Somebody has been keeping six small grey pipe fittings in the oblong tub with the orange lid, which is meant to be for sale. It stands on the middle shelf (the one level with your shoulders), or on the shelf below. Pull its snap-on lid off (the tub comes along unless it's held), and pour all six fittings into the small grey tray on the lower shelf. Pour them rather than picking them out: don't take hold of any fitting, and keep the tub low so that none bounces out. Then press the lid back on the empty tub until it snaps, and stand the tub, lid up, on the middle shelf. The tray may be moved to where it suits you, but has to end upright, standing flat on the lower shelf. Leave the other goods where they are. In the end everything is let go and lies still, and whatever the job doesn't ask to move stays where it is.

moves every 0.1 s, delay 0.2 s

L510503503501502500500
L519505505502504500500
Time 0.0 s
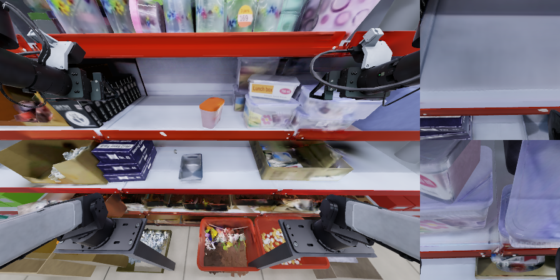C539 R592531344501553585600502498098 L415530345503554584600498498098

L534510509503507499500
L542510511504508499500
L551513512505509499500
L555516513505509498500
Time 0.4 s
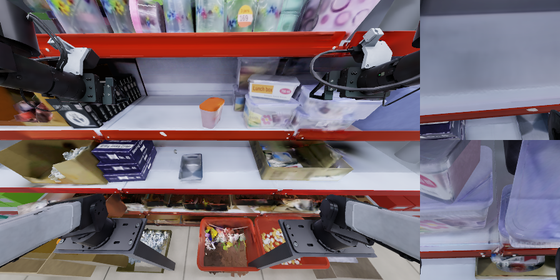C539 R592531344501553585600502498098 L421533346509554584600498491098

L557518512505507498500
L557518512505505498500
L556519511506504498500
L555523511505502499500
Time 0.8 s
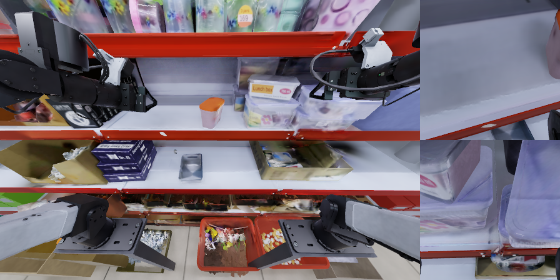C539 R592531344501553585600502498098 L446538351527546585596498471098

L555523510505501499500
L556521509505501499500
L552520507506500499500
L550520505506500499500
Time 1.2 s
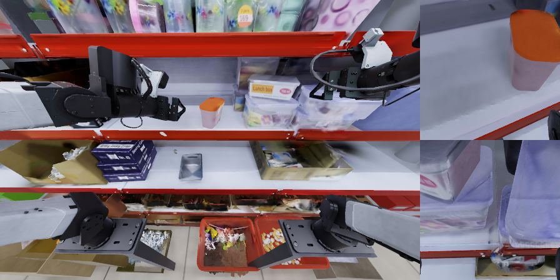C539 R592531344501553585600502498098 L469545354537539584592498461098

L539518504505499500500
L531514503504498500500
L516508502502497500500
L506503501501497500500
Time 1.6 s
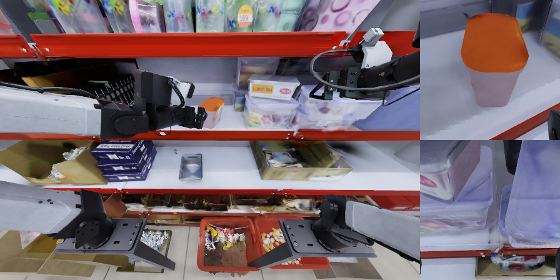C539 R592531344501553585600502498098 L485550355542533585590499456098

L500498502501497499500
L501497501
L502497501
L502497501
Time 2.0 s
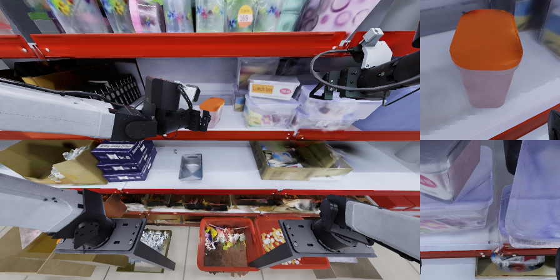C539 R592531344501553585600502498098 L489553356540533586591501458098

L502498501
L502498500
L501498500
L501498500
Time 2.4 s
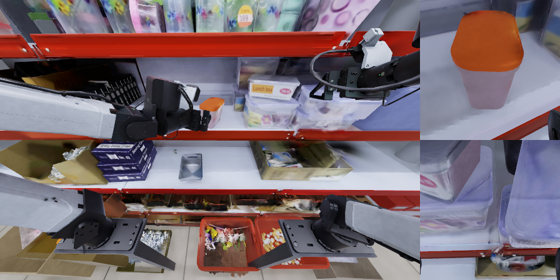C539 R592531344501553585600502498098 L489553356539532586591500459098

L501498501
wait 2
L500498500
L500498500
L500498500
L500498500
L500498500
L500498500
L500498500
L500498500
L500498500
L500498500
L500498500
L500498500
L504502508502501499500
L507507515504501498500
L511519525504502500500
L510532531504502502500
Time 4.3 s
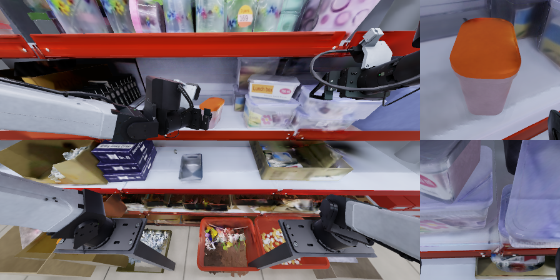C539 R592531344501553585600502498098 L490550357540527587591498459098

L511535534504503503500
L512536533504503503500
L513532533504503503500
L514524534505503502500
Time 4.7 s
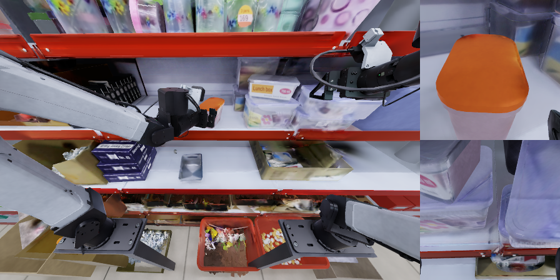C539 R592531344501553585600502498098 L495555368542517589591497458098

L512515530505502501500
L510511525504502502500
L506509516502502502500
L502506510
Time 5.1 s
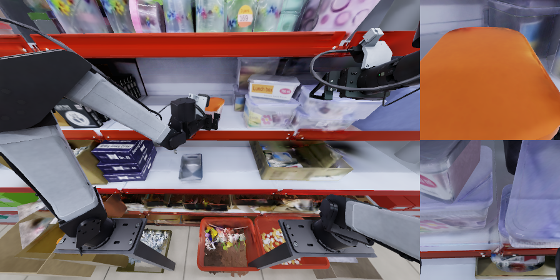C539 R592531344501553585600502498098 L500562377543511590590498457098

L500505506
L499504505
L499505505
L498505505
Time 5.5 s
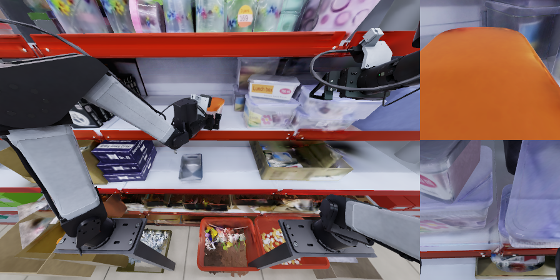C539 R592531344501553585600502498098 L501562379544510589590499456098

L498505504
L500503502
hold
hold
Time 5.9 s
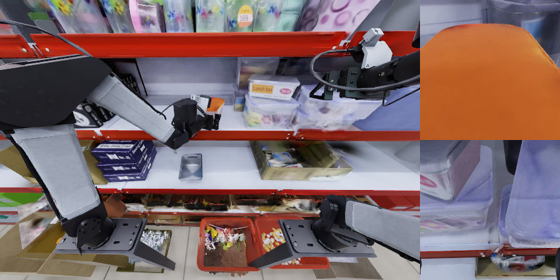C539 R592531344501553585600502498098 L501563380544511589590500456098

hold
hold
L500500500500500500460
L500500500500500500460
L500500500500500500460
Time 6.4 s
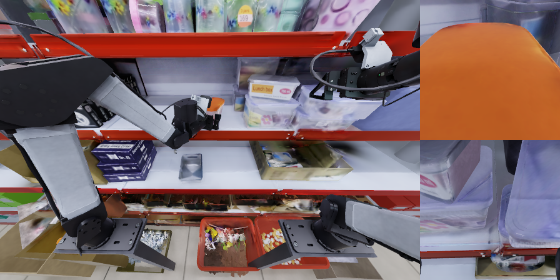C539 R592531344501553585600502498098 L501564380544511589589500455098

L500500500500500500460
L499500500500500500460
hold
R491502498499495499500 L498489498
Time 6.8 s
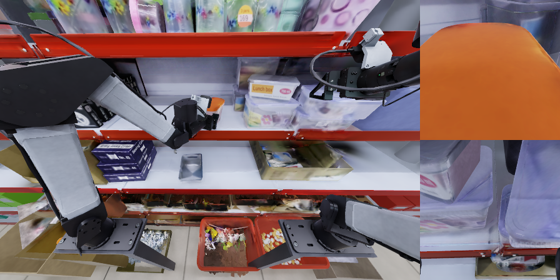C539 R592531344500553585600502498098 L501563380544511589589500455077

R481504497498491499500 L497478496500501500490
R465506494497483498500 L490465488501506498490
R454507492497477497500 L483454480503511495490
R445508489497471497500 L475452462505517492490
R440509486497467497500 L471460446504523492490
R438509485498465497500 L473478432501527493490
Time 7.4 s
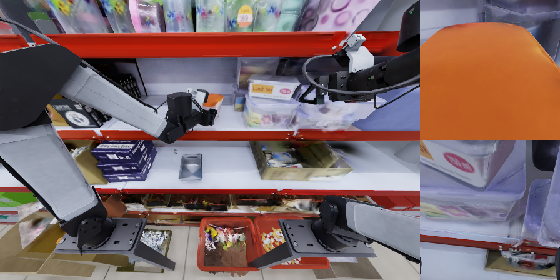C539 R582534342487557581599501515098 L497556378549510586587499451077

R437510484498465497500 L477489427500530494490
R438511484497465497500 L479504424498530495490
R439513483496465497500 L480514423497530496490
R440513482496465497500 L482530427495528499490
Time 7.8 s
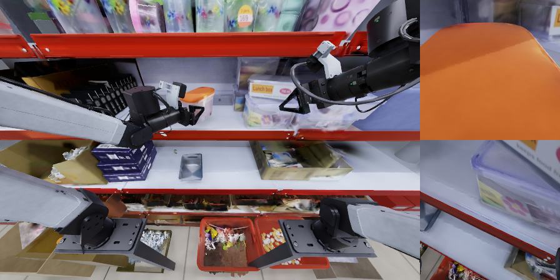C539 R565536339465560572589499545098 L486547364565504576576496435077

R440511481497465498500 L486541432494526501490
R440509480498465498500 L501554440493528505490
R440506480499465499500 L515560446493531508490
R439503480500465500500 L535549453497535508490
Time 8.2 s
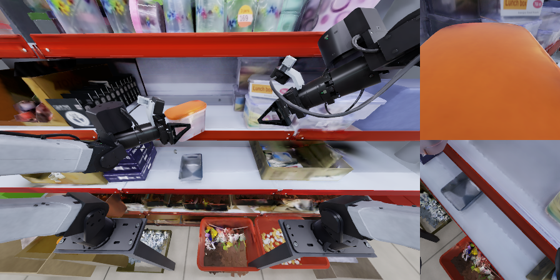C539 R545542334444567549566501575098 L477553344581504559559493420077

R437500481502465501500 L547537457500538507490
R441498483503467502500 L552517462504536503490
R446498484504470503500 L551496470509533498490
R457496488504476504500 L541484478511525494490
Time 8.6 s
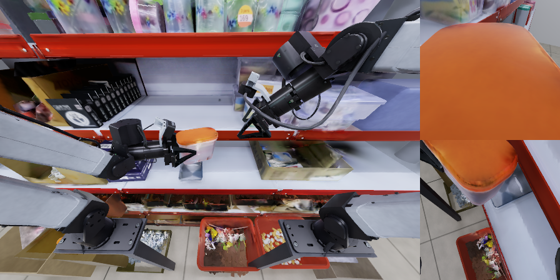C539 R526550327434572521535505594098 L485571331594516530532489406077

R465494490504480504500 L531486481508520495490
R477489495504487504500 L518492484504513497490
R485486498504492505500 L509494488503508498490
R490485500504495505500 L505495491502505499490
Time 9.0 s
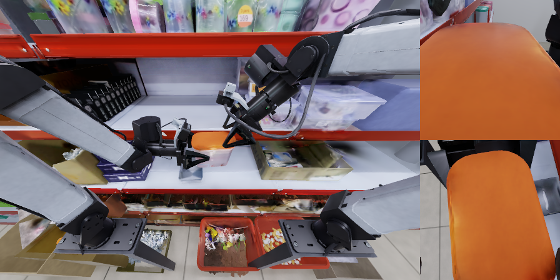C539 R512554323432573501508505600098 L500571325599512503503496400077

R491485500503496505500 L504496492501504499490
R492486500503497505500 L504496493501503499490
R492486500503497505500 L504496493501503499490
R494489500502498503500 L503496495
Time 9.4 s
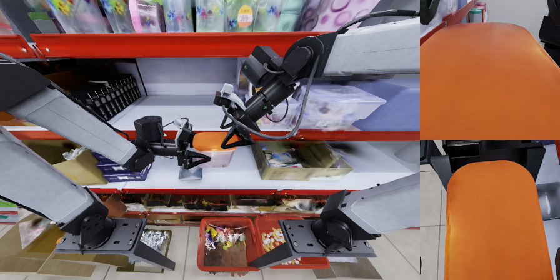C539 R511554322431573500505505600098 L501570324599511500501497400077

R496493500 L501496497
R498496500 L501497499
L500497499
L500497500
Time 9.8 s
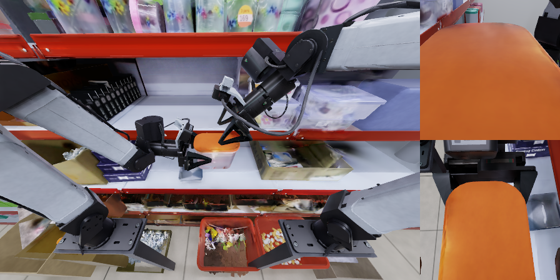C539 R509550322428570501503502600098 L501570323599511498498497400077

L500498500
L500498500
L500498500
L500498500
L500498500
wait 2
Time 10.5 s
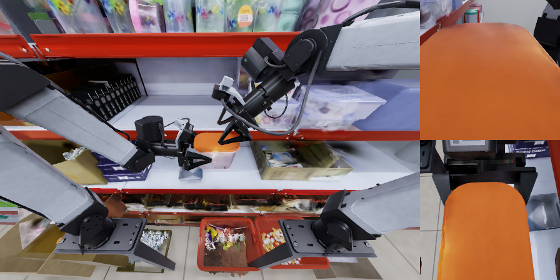C539 R509550322428570500502502600098 L502570323599510498498498400077

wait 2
R495506499
R489511499
R485517499
R486523499498502498500
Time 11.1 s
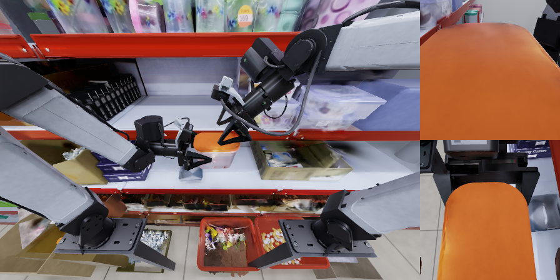C539 R508550322428570500502502600098 L502569323599510498498498400077

R488528498497502497500
R489530498496503497500
R495524499496503497500
R501519499497503496500
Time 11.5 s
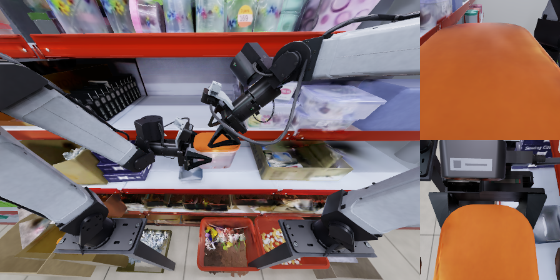C539 R501553322426568500499499600098 L502569323599510498498498400077

R504514500498503497500
R504512500498503497500
R504512499498502497500
R504512499498502498500
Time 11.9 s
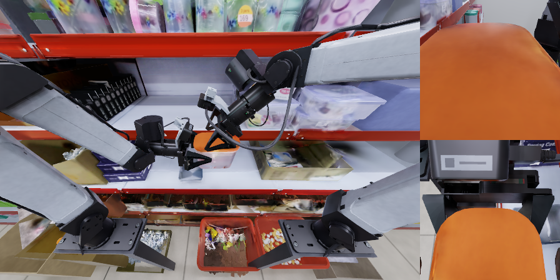C539 R499555322427568499500501600098 L502569323599510498498498400077

R503510499
R502506500
hold
hold
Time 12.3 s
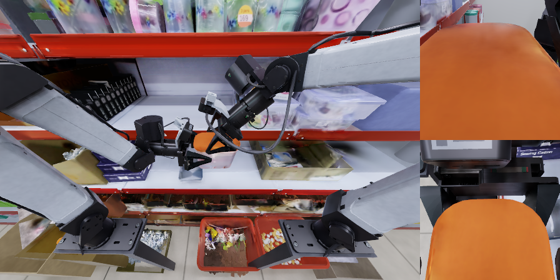C539 R500558321428570499501502600098 L502569323599510498498498400077

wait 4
R500499500500500500492
R500499500500500500492
R500499500500500500484
R500499500500500500484
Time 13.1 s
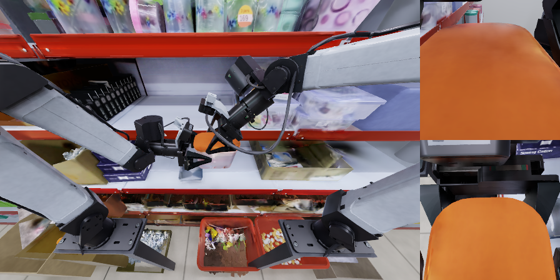C539 R500559322428570499502503600095 L502569323599510498498498400077

R500499499500500500484
R500499500500500500484
R500499500500500500492
R500499500500500500492
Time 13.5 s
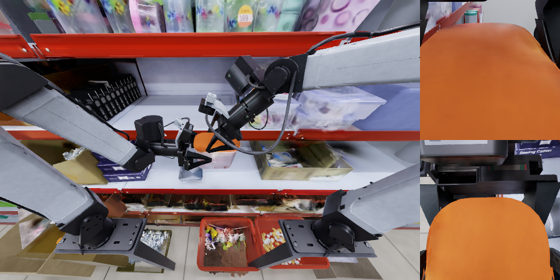C539 R500559322429570500502502600084 L502569322599510497498498400077

R500495500500500500492
R500491500
R500486500
R500481501
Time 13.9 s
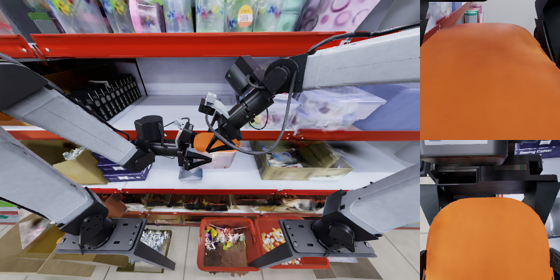C539 R500559322429570500502502600084 L502569322599510497498498400077

R500478501 L499502501
R501476501 L498505500
R502476501 L498508499
R502475501502499503490 L497510499497499502490
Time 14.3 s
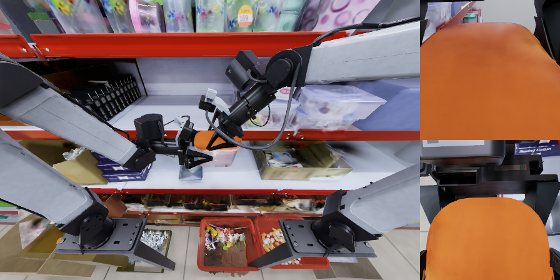C539 R501556321430571500503503600084 L503567322600508497497501400077

R500478501502499503490 L496512499496499503490
R500480502503499504490 L496513500496499503490
R499481502503499504490 L495514500495499503490
R500482502503499504490 L495515500495499504490
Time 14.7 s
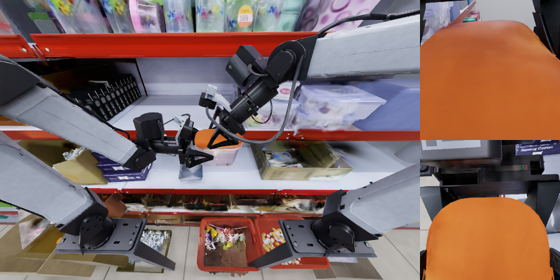C539 R501554321431572499503504600084 L503565322600507496496503400077

R500482501502499503490 L495515500495499504490
R500483501502499503490 L495514500495499503490
R500482502503499504490 L495514500495499503490
R500485502503498504490 L495514500494499503490
R499487502503499503490 L497512498495499503490
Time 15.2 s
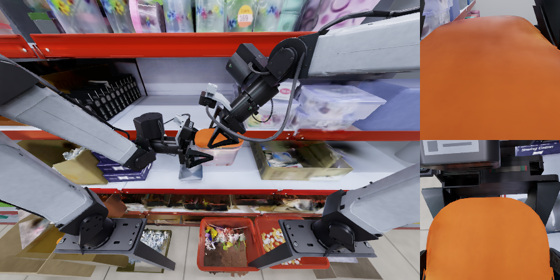C539 R502553321431572498503505600084 L503566322600507496496504400077

R499490500502499502490 L498508498497500502490
R500495499 L499503499
hold
hold
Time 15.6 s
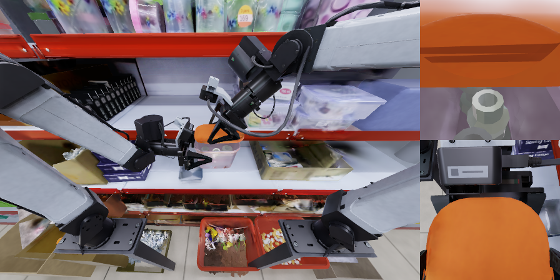C539 R501550322429570500502503600084 L502569322599510497497499400077

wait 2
R511501499 L496508502500496502490
R522501499 L493515505499492504490
R527501500 L487525510499486507490
R527505498 L483530514501482510490
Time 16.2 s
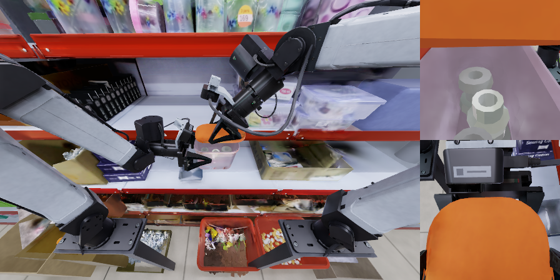C539 R503549321429570500502502600084 L501571322599511498499497400077

R517511496 L476539519502477514490
R509513496498498499490 L472544523503473517490
R503513496498498499490 L467545529505470520490
R503512497497499498490 L464547532505468523490
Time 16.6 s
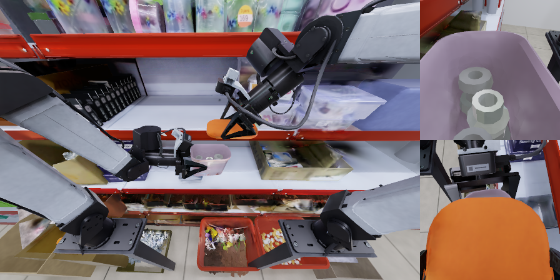C539 R510547322427569502503500600084 L495583324596524515517493402077

R502511498497499498490 L460543536506467525490
R502511498497500498490 L457538538507466526490
R502511498497500498490 L455530539509466526490
R501508499 L453525540510466526490
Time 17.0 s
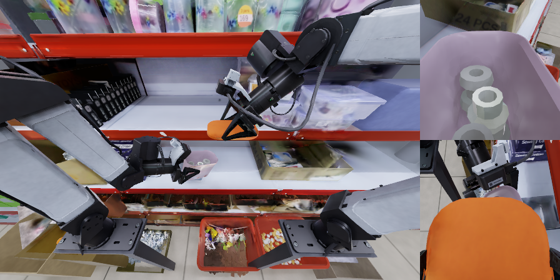C539 R511547321427569501501500600084 L483598332578545543547501412077

R500504501 L452521537511467527490
R500503501 L453517537512468527490
R500503501 L455512537514469527490
R500503500 L457507540516469527490
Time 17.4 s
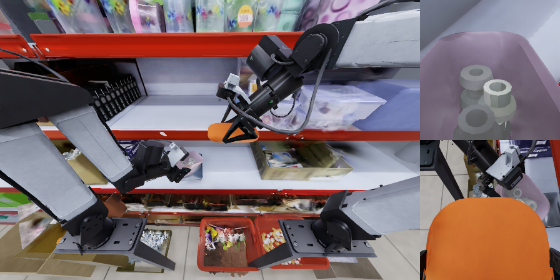C539 R511549321428569500501502600084 L470608341550559564568518429077

R499503500 L460507538517469526490
R500503500 L461510534518469524490
R500502500 L467513526518471520490
L471515519517473516490
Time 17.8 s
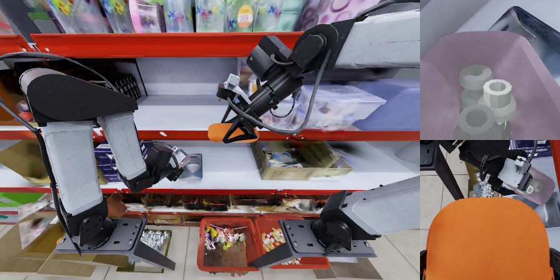C539 R511549321428570499501502600084 L455618350507560580577548457077

L479511512516479511490
L485507509515482507490
L491500506511488504490
L496495505508492502490
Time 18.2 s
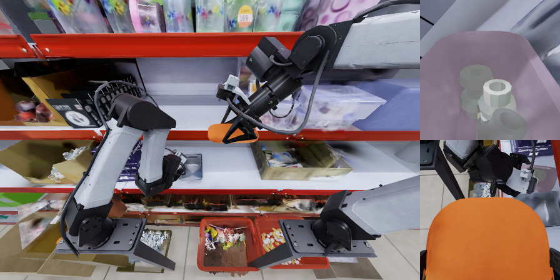C539 R511550321428570499501503600084 L447625355481549585575563480077

L500491505507495500490
L503492505506497499490
L504493504505498499490
L504494504505498499490
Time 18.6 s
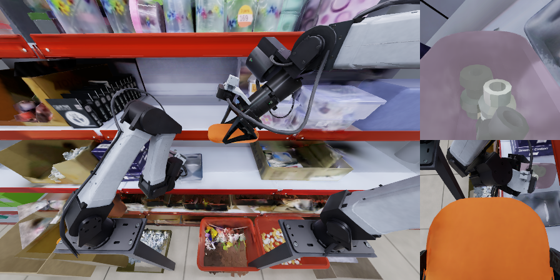C539 R511550321428570499501503600084 L444626356472543586574567490077

L503495503504498500490
L502497502
hold
hold
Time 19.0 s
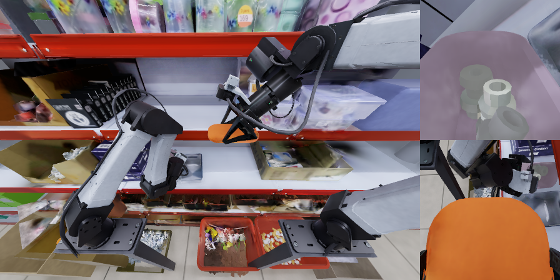C539 R511550321428570499501503600084 L445625357471540587574567494077

hold
hold
hold
L504504501498503505490
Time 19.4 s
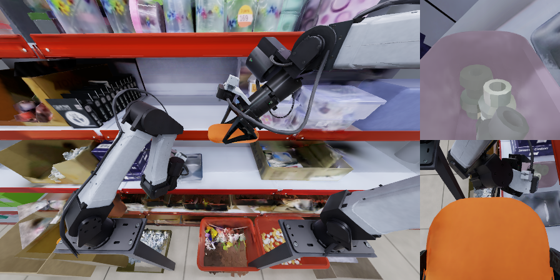C539 R511550321428570499501503600084 L445624357470539587574567495077

L507507502496505511490
L509508503493508518490
L509508503491510523490
L507506504491511526490
L505504504490511528490
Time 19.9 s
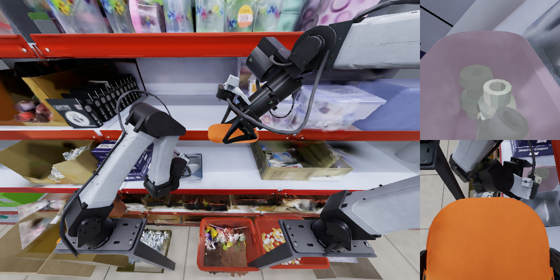C539 R511550321428570499501503600084 L447626358471539587569571491077

L503502504490512529490
L504499505490512529490
L505497506490512528490
L506496506490512528490
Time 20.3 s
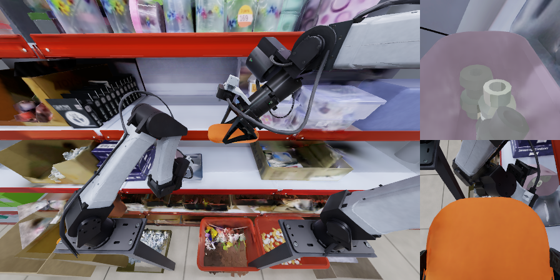C539 R511550321428570499501503600084 L449627359471540587546586476077

L506493507492510524490
L508490508494509520490
L508488508496508517490
L509488508496508516490
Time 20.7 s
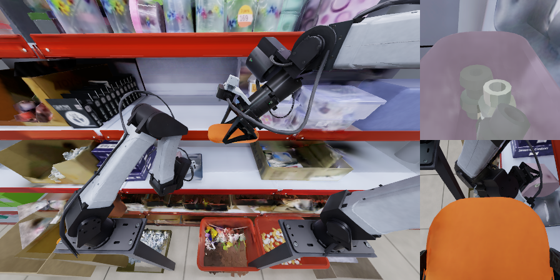C539 R511550321428570499501503600084 L450629360469541586519591463077

L509488508496508515490
L509489508496508515490
L509489507496508515490
L509489507495508515490
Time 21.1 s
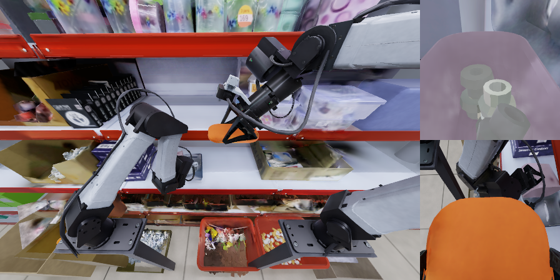C539 R511550321428570499501503600084 L452628361469540586502591458077

L509488507495508515490
L509488507495508515490
L509487507496508515490
L510486507496508515490
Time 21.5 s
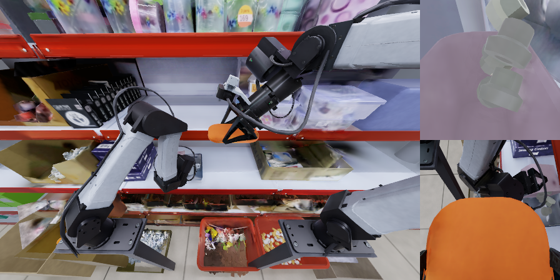C539 R511550321428570499501503600084 L453627363469540586486588454077

L511485507495508516490
L512484508495509517490
L513482509495510518490
L514482509495510520490
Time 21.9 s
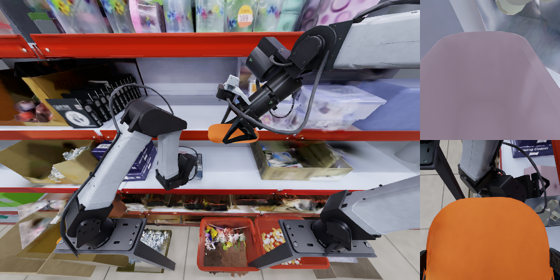C539 R511550321428570499501503600084 L455626363469541586469581450077

L514482509495510520490
L514482509495509518490
L510484508497507512490
L508485507500504506490
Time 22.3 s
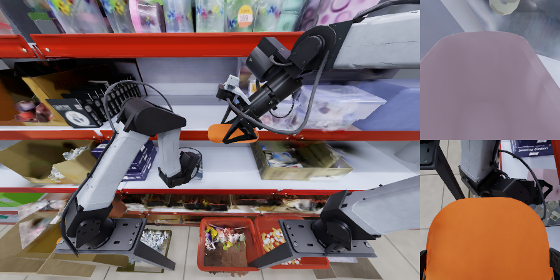C539 R511550321428570499501503600084 L458624364469541586451571449077

L506487506501503503490
L506487506
L506488506
L506488506
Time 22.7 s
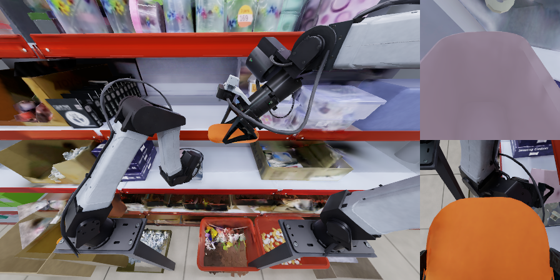C539 R511550321428570499501503600084 L459623365468541586441563449077

L505490505
L504493503
L502497501
hold
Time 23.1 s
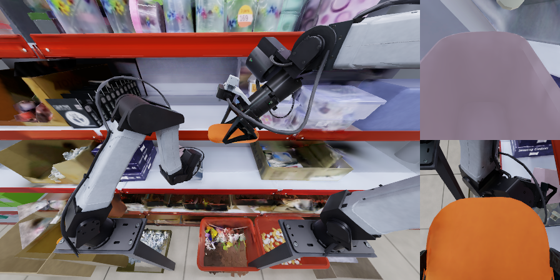C539 R511550321428570499501503600084 L460621366469539587441563450077

hold
hold
L502494497501498494490
L503488494503496488490
L512483479506497480490
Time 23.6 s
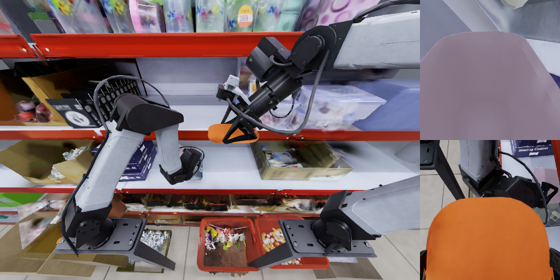C539 R511550321428570499501503600084 L460620366469539587441563450077

L517485462508498475490
L523490450500503468490
L525492451494506461490
L528487461488508454490
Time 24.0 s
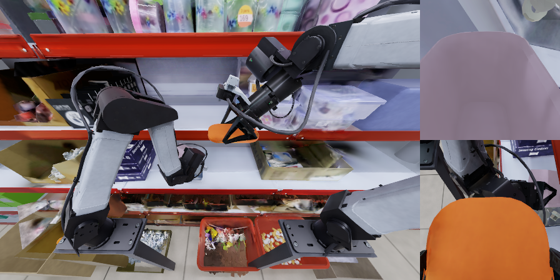C539 R511550321428570499501503600084 L467614359478540589452575454077

L532489468483511451490
L531491470478514452490
L531493470475517453490
L530491469473519454490
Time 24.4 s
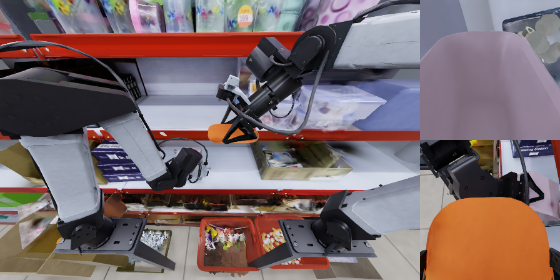C539 R511550321428570499501503600084 L477605348507550586482586451077

L529488469472519455490
L529484467470521456490
L529481465469523456490
L528477462468525457490
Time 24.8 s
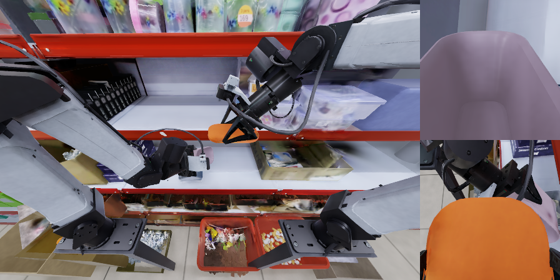C539 R511550321428570499501503600084 L485598343541554574510578438077

L528473459467527458490
L526467458465529460490
L522463457464531462490
L518463459465531468490
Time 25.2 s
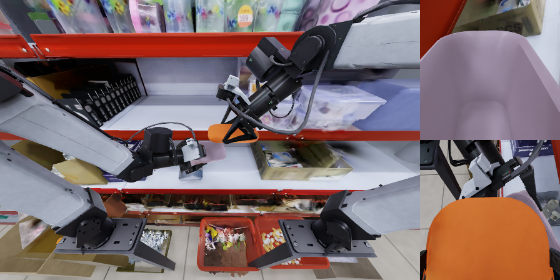C539 R511550321428570499501503600084 L493588337575542551526553419077

L515464463467531473490
R490503500 L512471470472527481490
R482506500 L508478476476524487490
R477509501 L503492483482517493490
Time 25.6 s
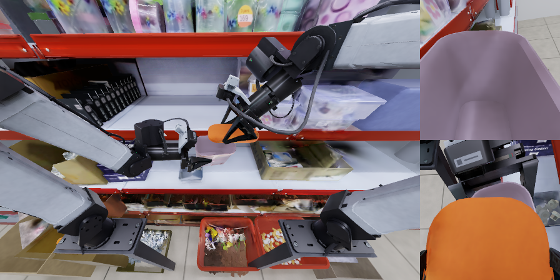C539 R511550321428570499501503600084 L500573327597518517514517402077

R478512501 L500499490488511497490
R481514501500503499490 L499504495492506499490
R482516500499503498490 L498505498494504500490
R490514499498503498490 L498505500495503500490
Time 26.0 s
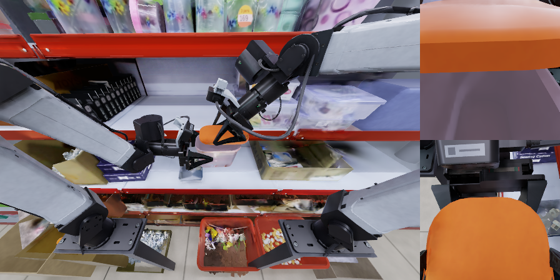C539 R504551321427569499499501600084 L502568322599510500500503400077

R496511500498503498490 L498505501496502500490
R500507501499503498490 L499504501
R500505501
R499505501
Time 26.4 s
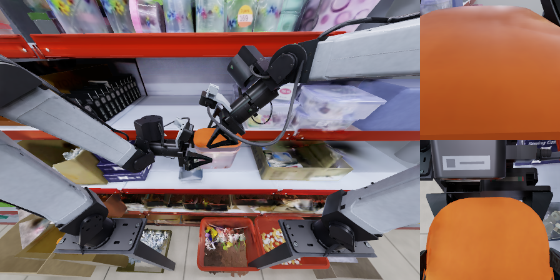C539 R501554321428569499500502600084 L502569322599510498498499400077

R499505501
R500504500
R500502500
hold
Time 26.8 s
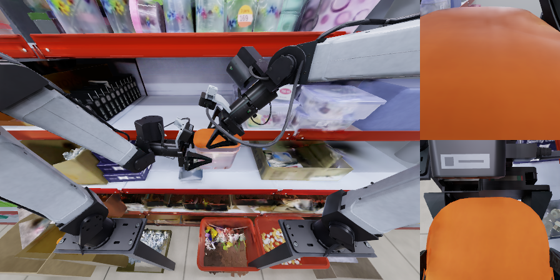C539 R500555321428570500502502600084 L502569322599510497497498400077

hold
hold
R500503500
R500506501
R501506500
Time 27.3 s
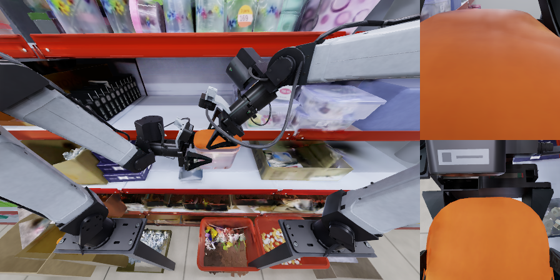C539 R500555321429570500502503600084 L502569322599510497497498400077

R501504499
R501501500
hold
hold
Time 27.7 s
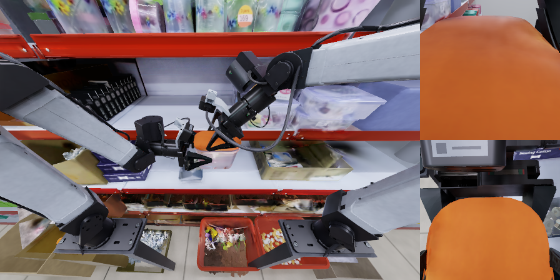C539 R500557321429570500502503600084 L502569322599510497497498400077

hold
R502501500
R502502500
R502503501
R501503500
R502508500500499499490
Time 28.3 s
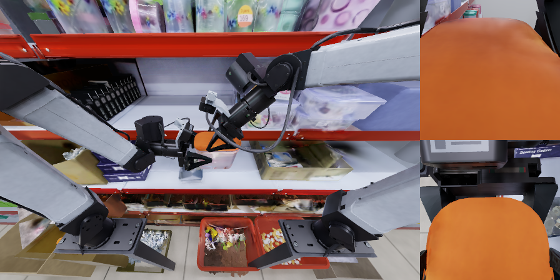C539 R501557321429570500502503600084 L502569322599510497497498400077

R504512500499500497490
R504511500499500497490 L500498499
R504510500499500497490 L500498499
R504510499499500497490 L500498499
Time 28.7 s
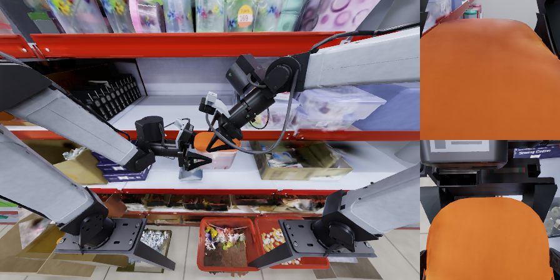C539 R500558322429570500502502600084 L502570322599510497498498400077

R504510499 L500498499
R504510499499500497490 L500498499
R504510499 L500498499
R504509499 L500497499
R504509499 L500497499
R506515499498501496490 L500497499
R508521500497502494490 L500497499
R511526499496502492490 L500497499
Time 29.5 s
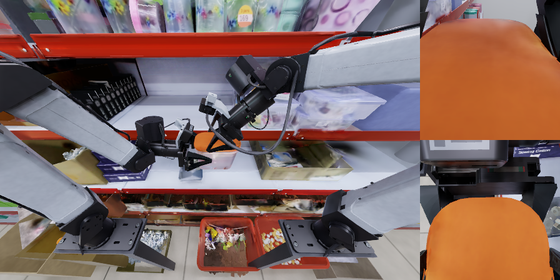C539 R500559322429570500502502600084 L502570322599510497498497400077

R513531499495503490490 L500496499
R515536498495503489490 L500495499
R517540497494503487490 L500495500
R519543497494504485490 L501494500
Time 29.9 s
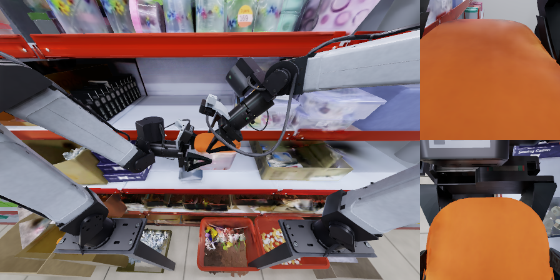C539 R500559322428570501502502600084 L502571322599511498498496400077

R522547498494505482490 L501494500
R522547498494505482490 L501494500
R522546499494505482490 L501494501
R522546499494505482490 L501494501
R522546499494505482490 L501494500
R522546499494505482490 L501494501
R522546499494505482490 L501495501
R522546499494505482490 L501495501
R522546499494505482490 L501495501
R516532500496504487490 L501495501
R509518500497502493490 L501495501
R504504500499501498490 L501495501
R499491500501499502490 L501497501
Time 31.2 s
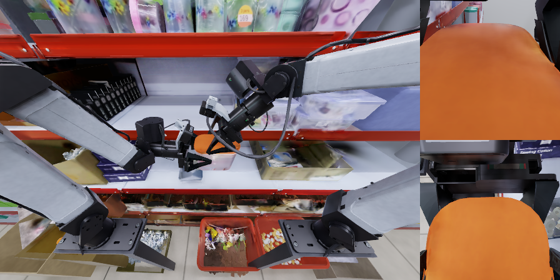C539 R500560322428569500502502600084 L501571322599511498498497400077

R500492499
R501495500 L501503501
R501499500 L501505501
R501502500 L500506500
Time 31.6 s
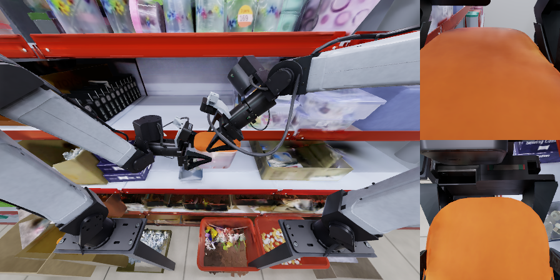C539 R500558322426568500502501600084 L502568322600509498498498400077

R501503499 L500507500
R501503499 L500506499
R501503499 L500506499
R501503499 L500506500
R501503499 L500506500
R501503499 L500506499
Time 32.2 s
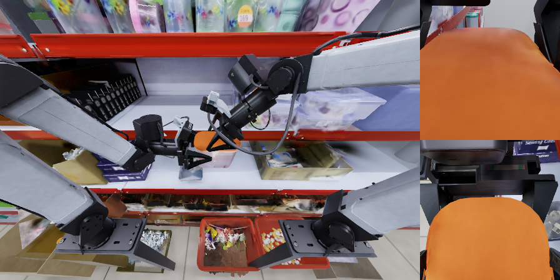C539 R500558322427568501502501600084 L502568323600509498498498400077

R500503499 L500506499
R500503498 L499506499
R500503498 L499506499
R500503498 L499506499
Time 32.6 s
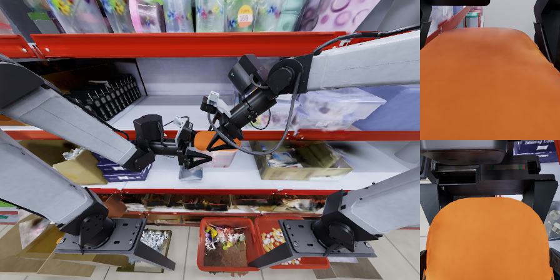C539 R501558322427568501502501600084 L502568323600509498498499400077

R500503498 L499505499
R500503498 L499505499
R500502498 L499505498
R500502498 L499504498
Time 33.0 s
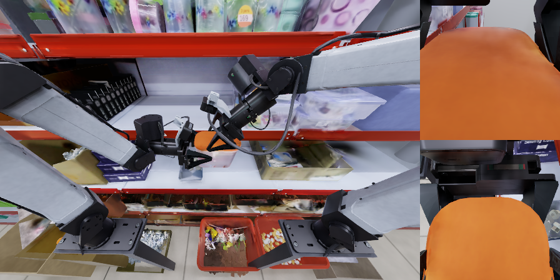C539 R501558322427568501502501600084 L502568323600509498498499400077

R500501498 L499504499
R500501498 L499503499
R500500498499499500515 L499503499
R500500498499499500515 L499503499
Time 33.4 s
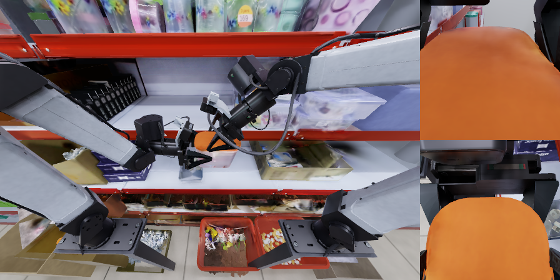C539 R501558322427568501502501600084 L502568323600509498498499400077

R499499499500500501511 L499503499
R498493501502500503500 L499503499
R499492502502501503500 L499503499
R499491502502501503500 L499503499
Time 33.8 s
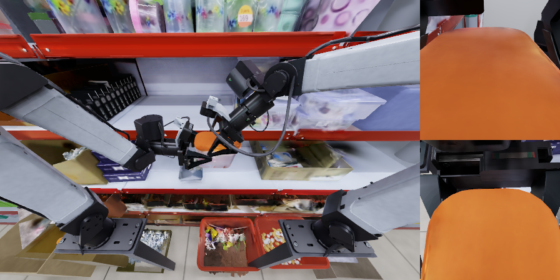C539 R501561321429570498501504600098 L502568323600509497497499400077

R505484502502501502500 L499503499
R511477502502501502500 L499503499
R522467501503501502500 L499503499
R528456502504500504500 L499503500
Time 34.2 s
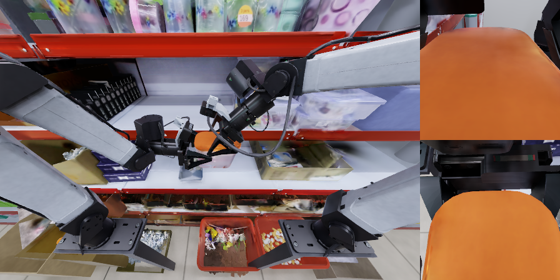C539 R501560320429570498501504600098 L502568323600509497497499400077

R536452500506500505500 L496496508500494500490
R540453498506499506500 L493490515501488499490
R543460496506498505500 L488477525502480497490
R543466496507497505500 L483469534503474495490
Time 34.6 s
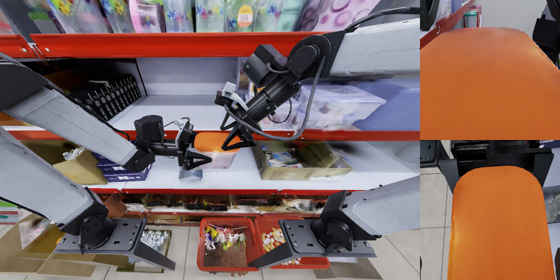C539 R513552319430571498504507600098 L502568323600509499499499400077

R536472496508496505500 L477465545503467493490
R530475496508496505500 L473465551502462493490
R516480499508496505500 L469470556500459494490
R506484501507496504500 L466473559499457494490
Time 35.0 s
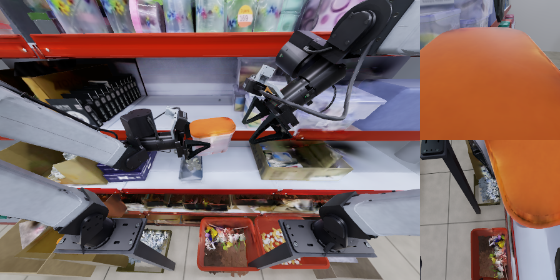C539 R528545316429570498505508600098 L498559332597503523523504403077

R501487502506497503500 L463479563499455495490
R501488502504499502500 L462479565500455496490
R501489503503500502500 L462478565501455497490
R501490503503500501500 L462481563500455498490
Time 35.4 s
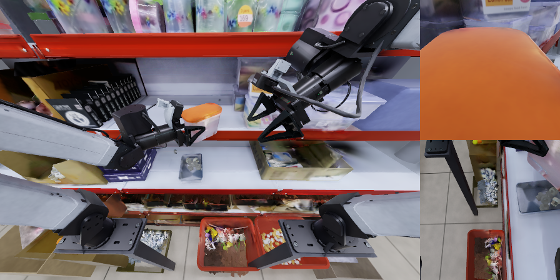C539 R530543316427569498501504600098 L489555347580502560560501420077

R501493502 L462494558498455499490
R501496501 L463500551497456500490
L469507540497462500490
L473508531498466500490
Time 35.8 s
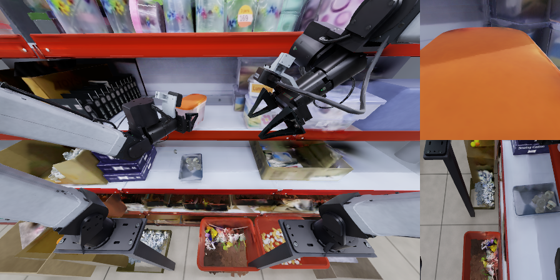C539 R531540316426568500501501600098 L478554365547505588588500453077

L481508522499475499490
L487504516501483499490
L493501513503489498490
L498503511502493498490
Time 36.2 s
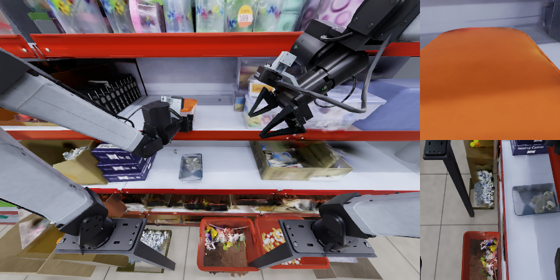C539 R531540316426568500501501600098 L470562374517511598598502482077

L502502509501496499490
L503501506
L503500504
L503500504
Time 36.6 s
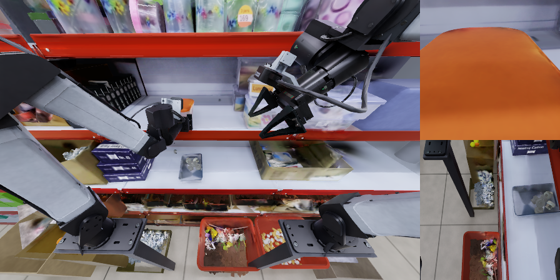C539 R531540316426568500501501600098 L468563376511509599599501489077

L503500504
L503500504
L503500503
L503500502
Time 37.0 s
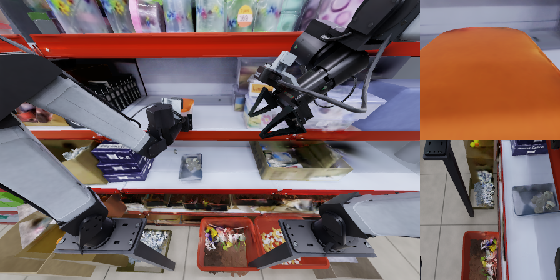C539 R531540316426568500501501600098 L468563376510509599599501490077

L503500501
L503500500
L502500500
hold
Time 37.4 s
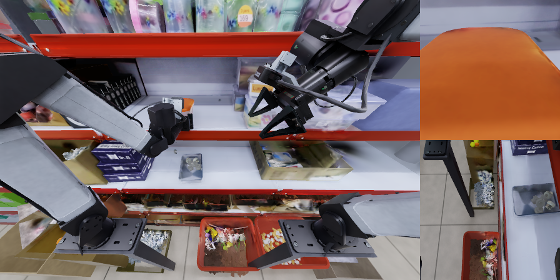C539 R531540316426568500501501600098 L468563377509509599600501491077

hold
hold
L501500500500501499522
L501500500500501499522
L501500500500500500519
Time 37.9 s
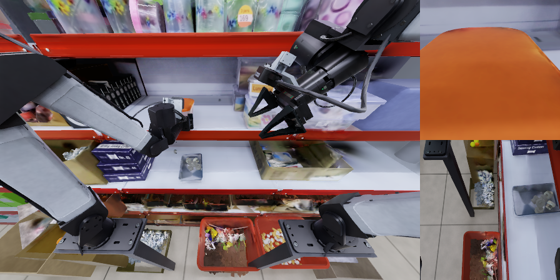C539 R531540316426568500501501600098 L468563377509509599600501491078

hold
hold
hold
L499494500
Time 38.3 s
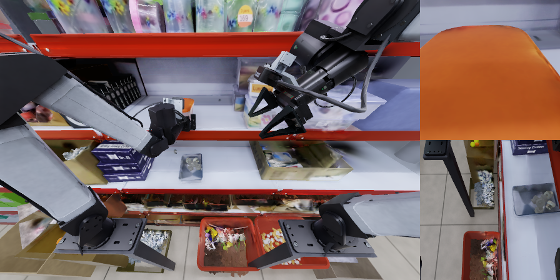C539 R531540316426568500501501600098 L469563377509509599600501491097

L499490500
L499484499
L499477497503500498500
L498474490504500497500
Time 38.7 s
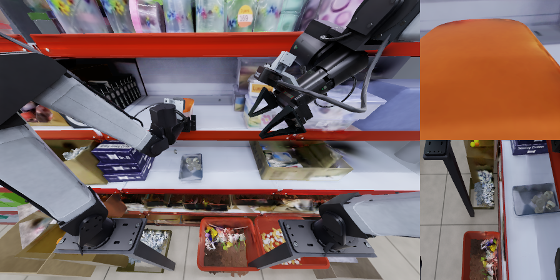C539 R531540316426568500501501600098 L469564377509512599600503491097

L498475483504500497500
L497479473503500498500
L493486465
L489492458
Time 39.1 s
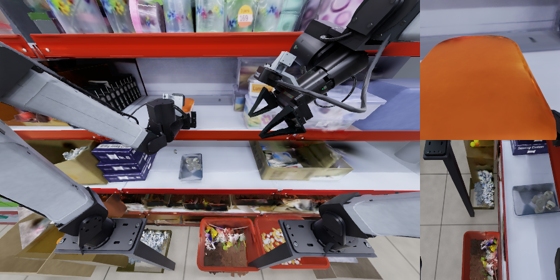C539 R531540316426568500501501600098 L470558375511510599599502489097

L487495456499497500500
L485494453498496499500
L484492451497495499500
L483492456498495498500
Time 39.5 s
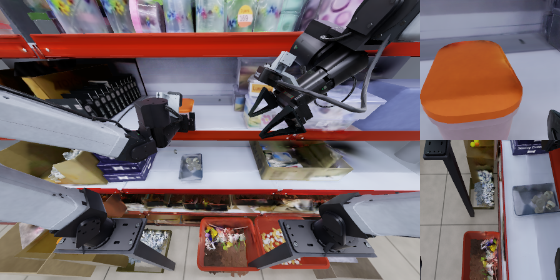C539 R531540316426568500501501600098 L471555364514510599599502486097

L483493462499494497500
L484501478499494498500
L485505489500494499500
L487509496499494500500
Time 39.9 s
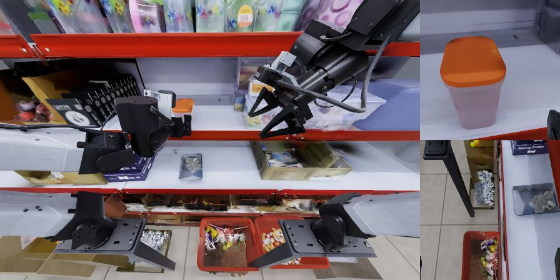C539 R531540316426568500501501600098 L470549348515513598599501485097

L490511497499496501500
L491510497499497501500
L491509497
L493506498
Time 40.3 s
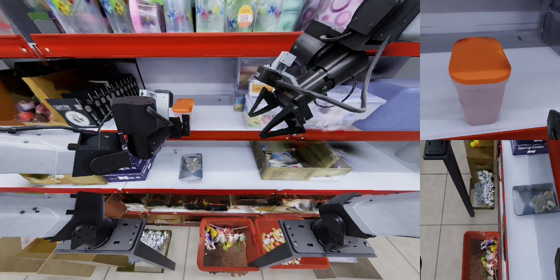C539 R531540316426568500501501600098 L468549347512513598599500488097

L496502499
L498502499
hold
hold
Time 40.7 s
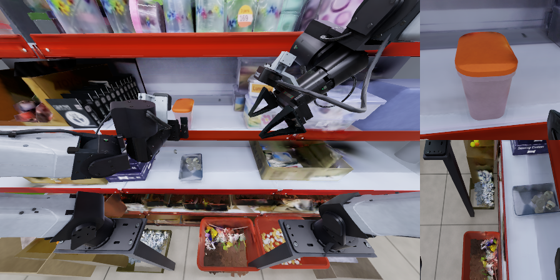C539 R531540316426568500501501600098 L467551346510514599599501490097

hold
hold
hold
hold
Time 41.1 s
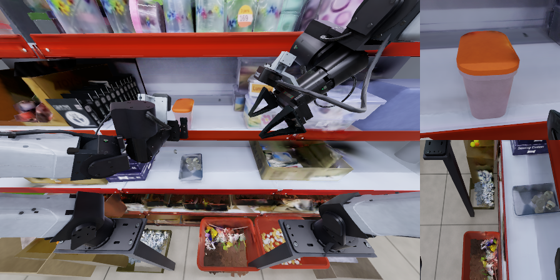C539 R531540316426568500501501600098 L466551346509514599600501490097

hold
hold
hold
hold
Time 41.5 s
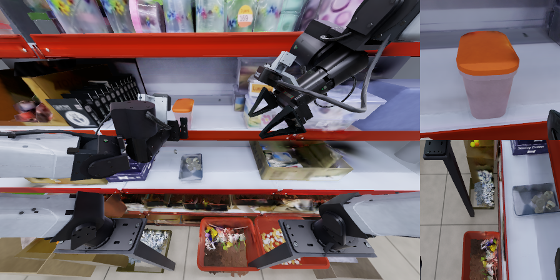C539 R531540316426568500501501600098 L466551346509514599600501490097

hold
hold
hold
hold
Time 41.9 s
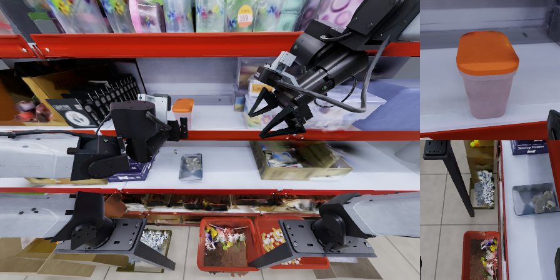C539 R531540316426568500501501600098 L466551346509514599600501490097

done
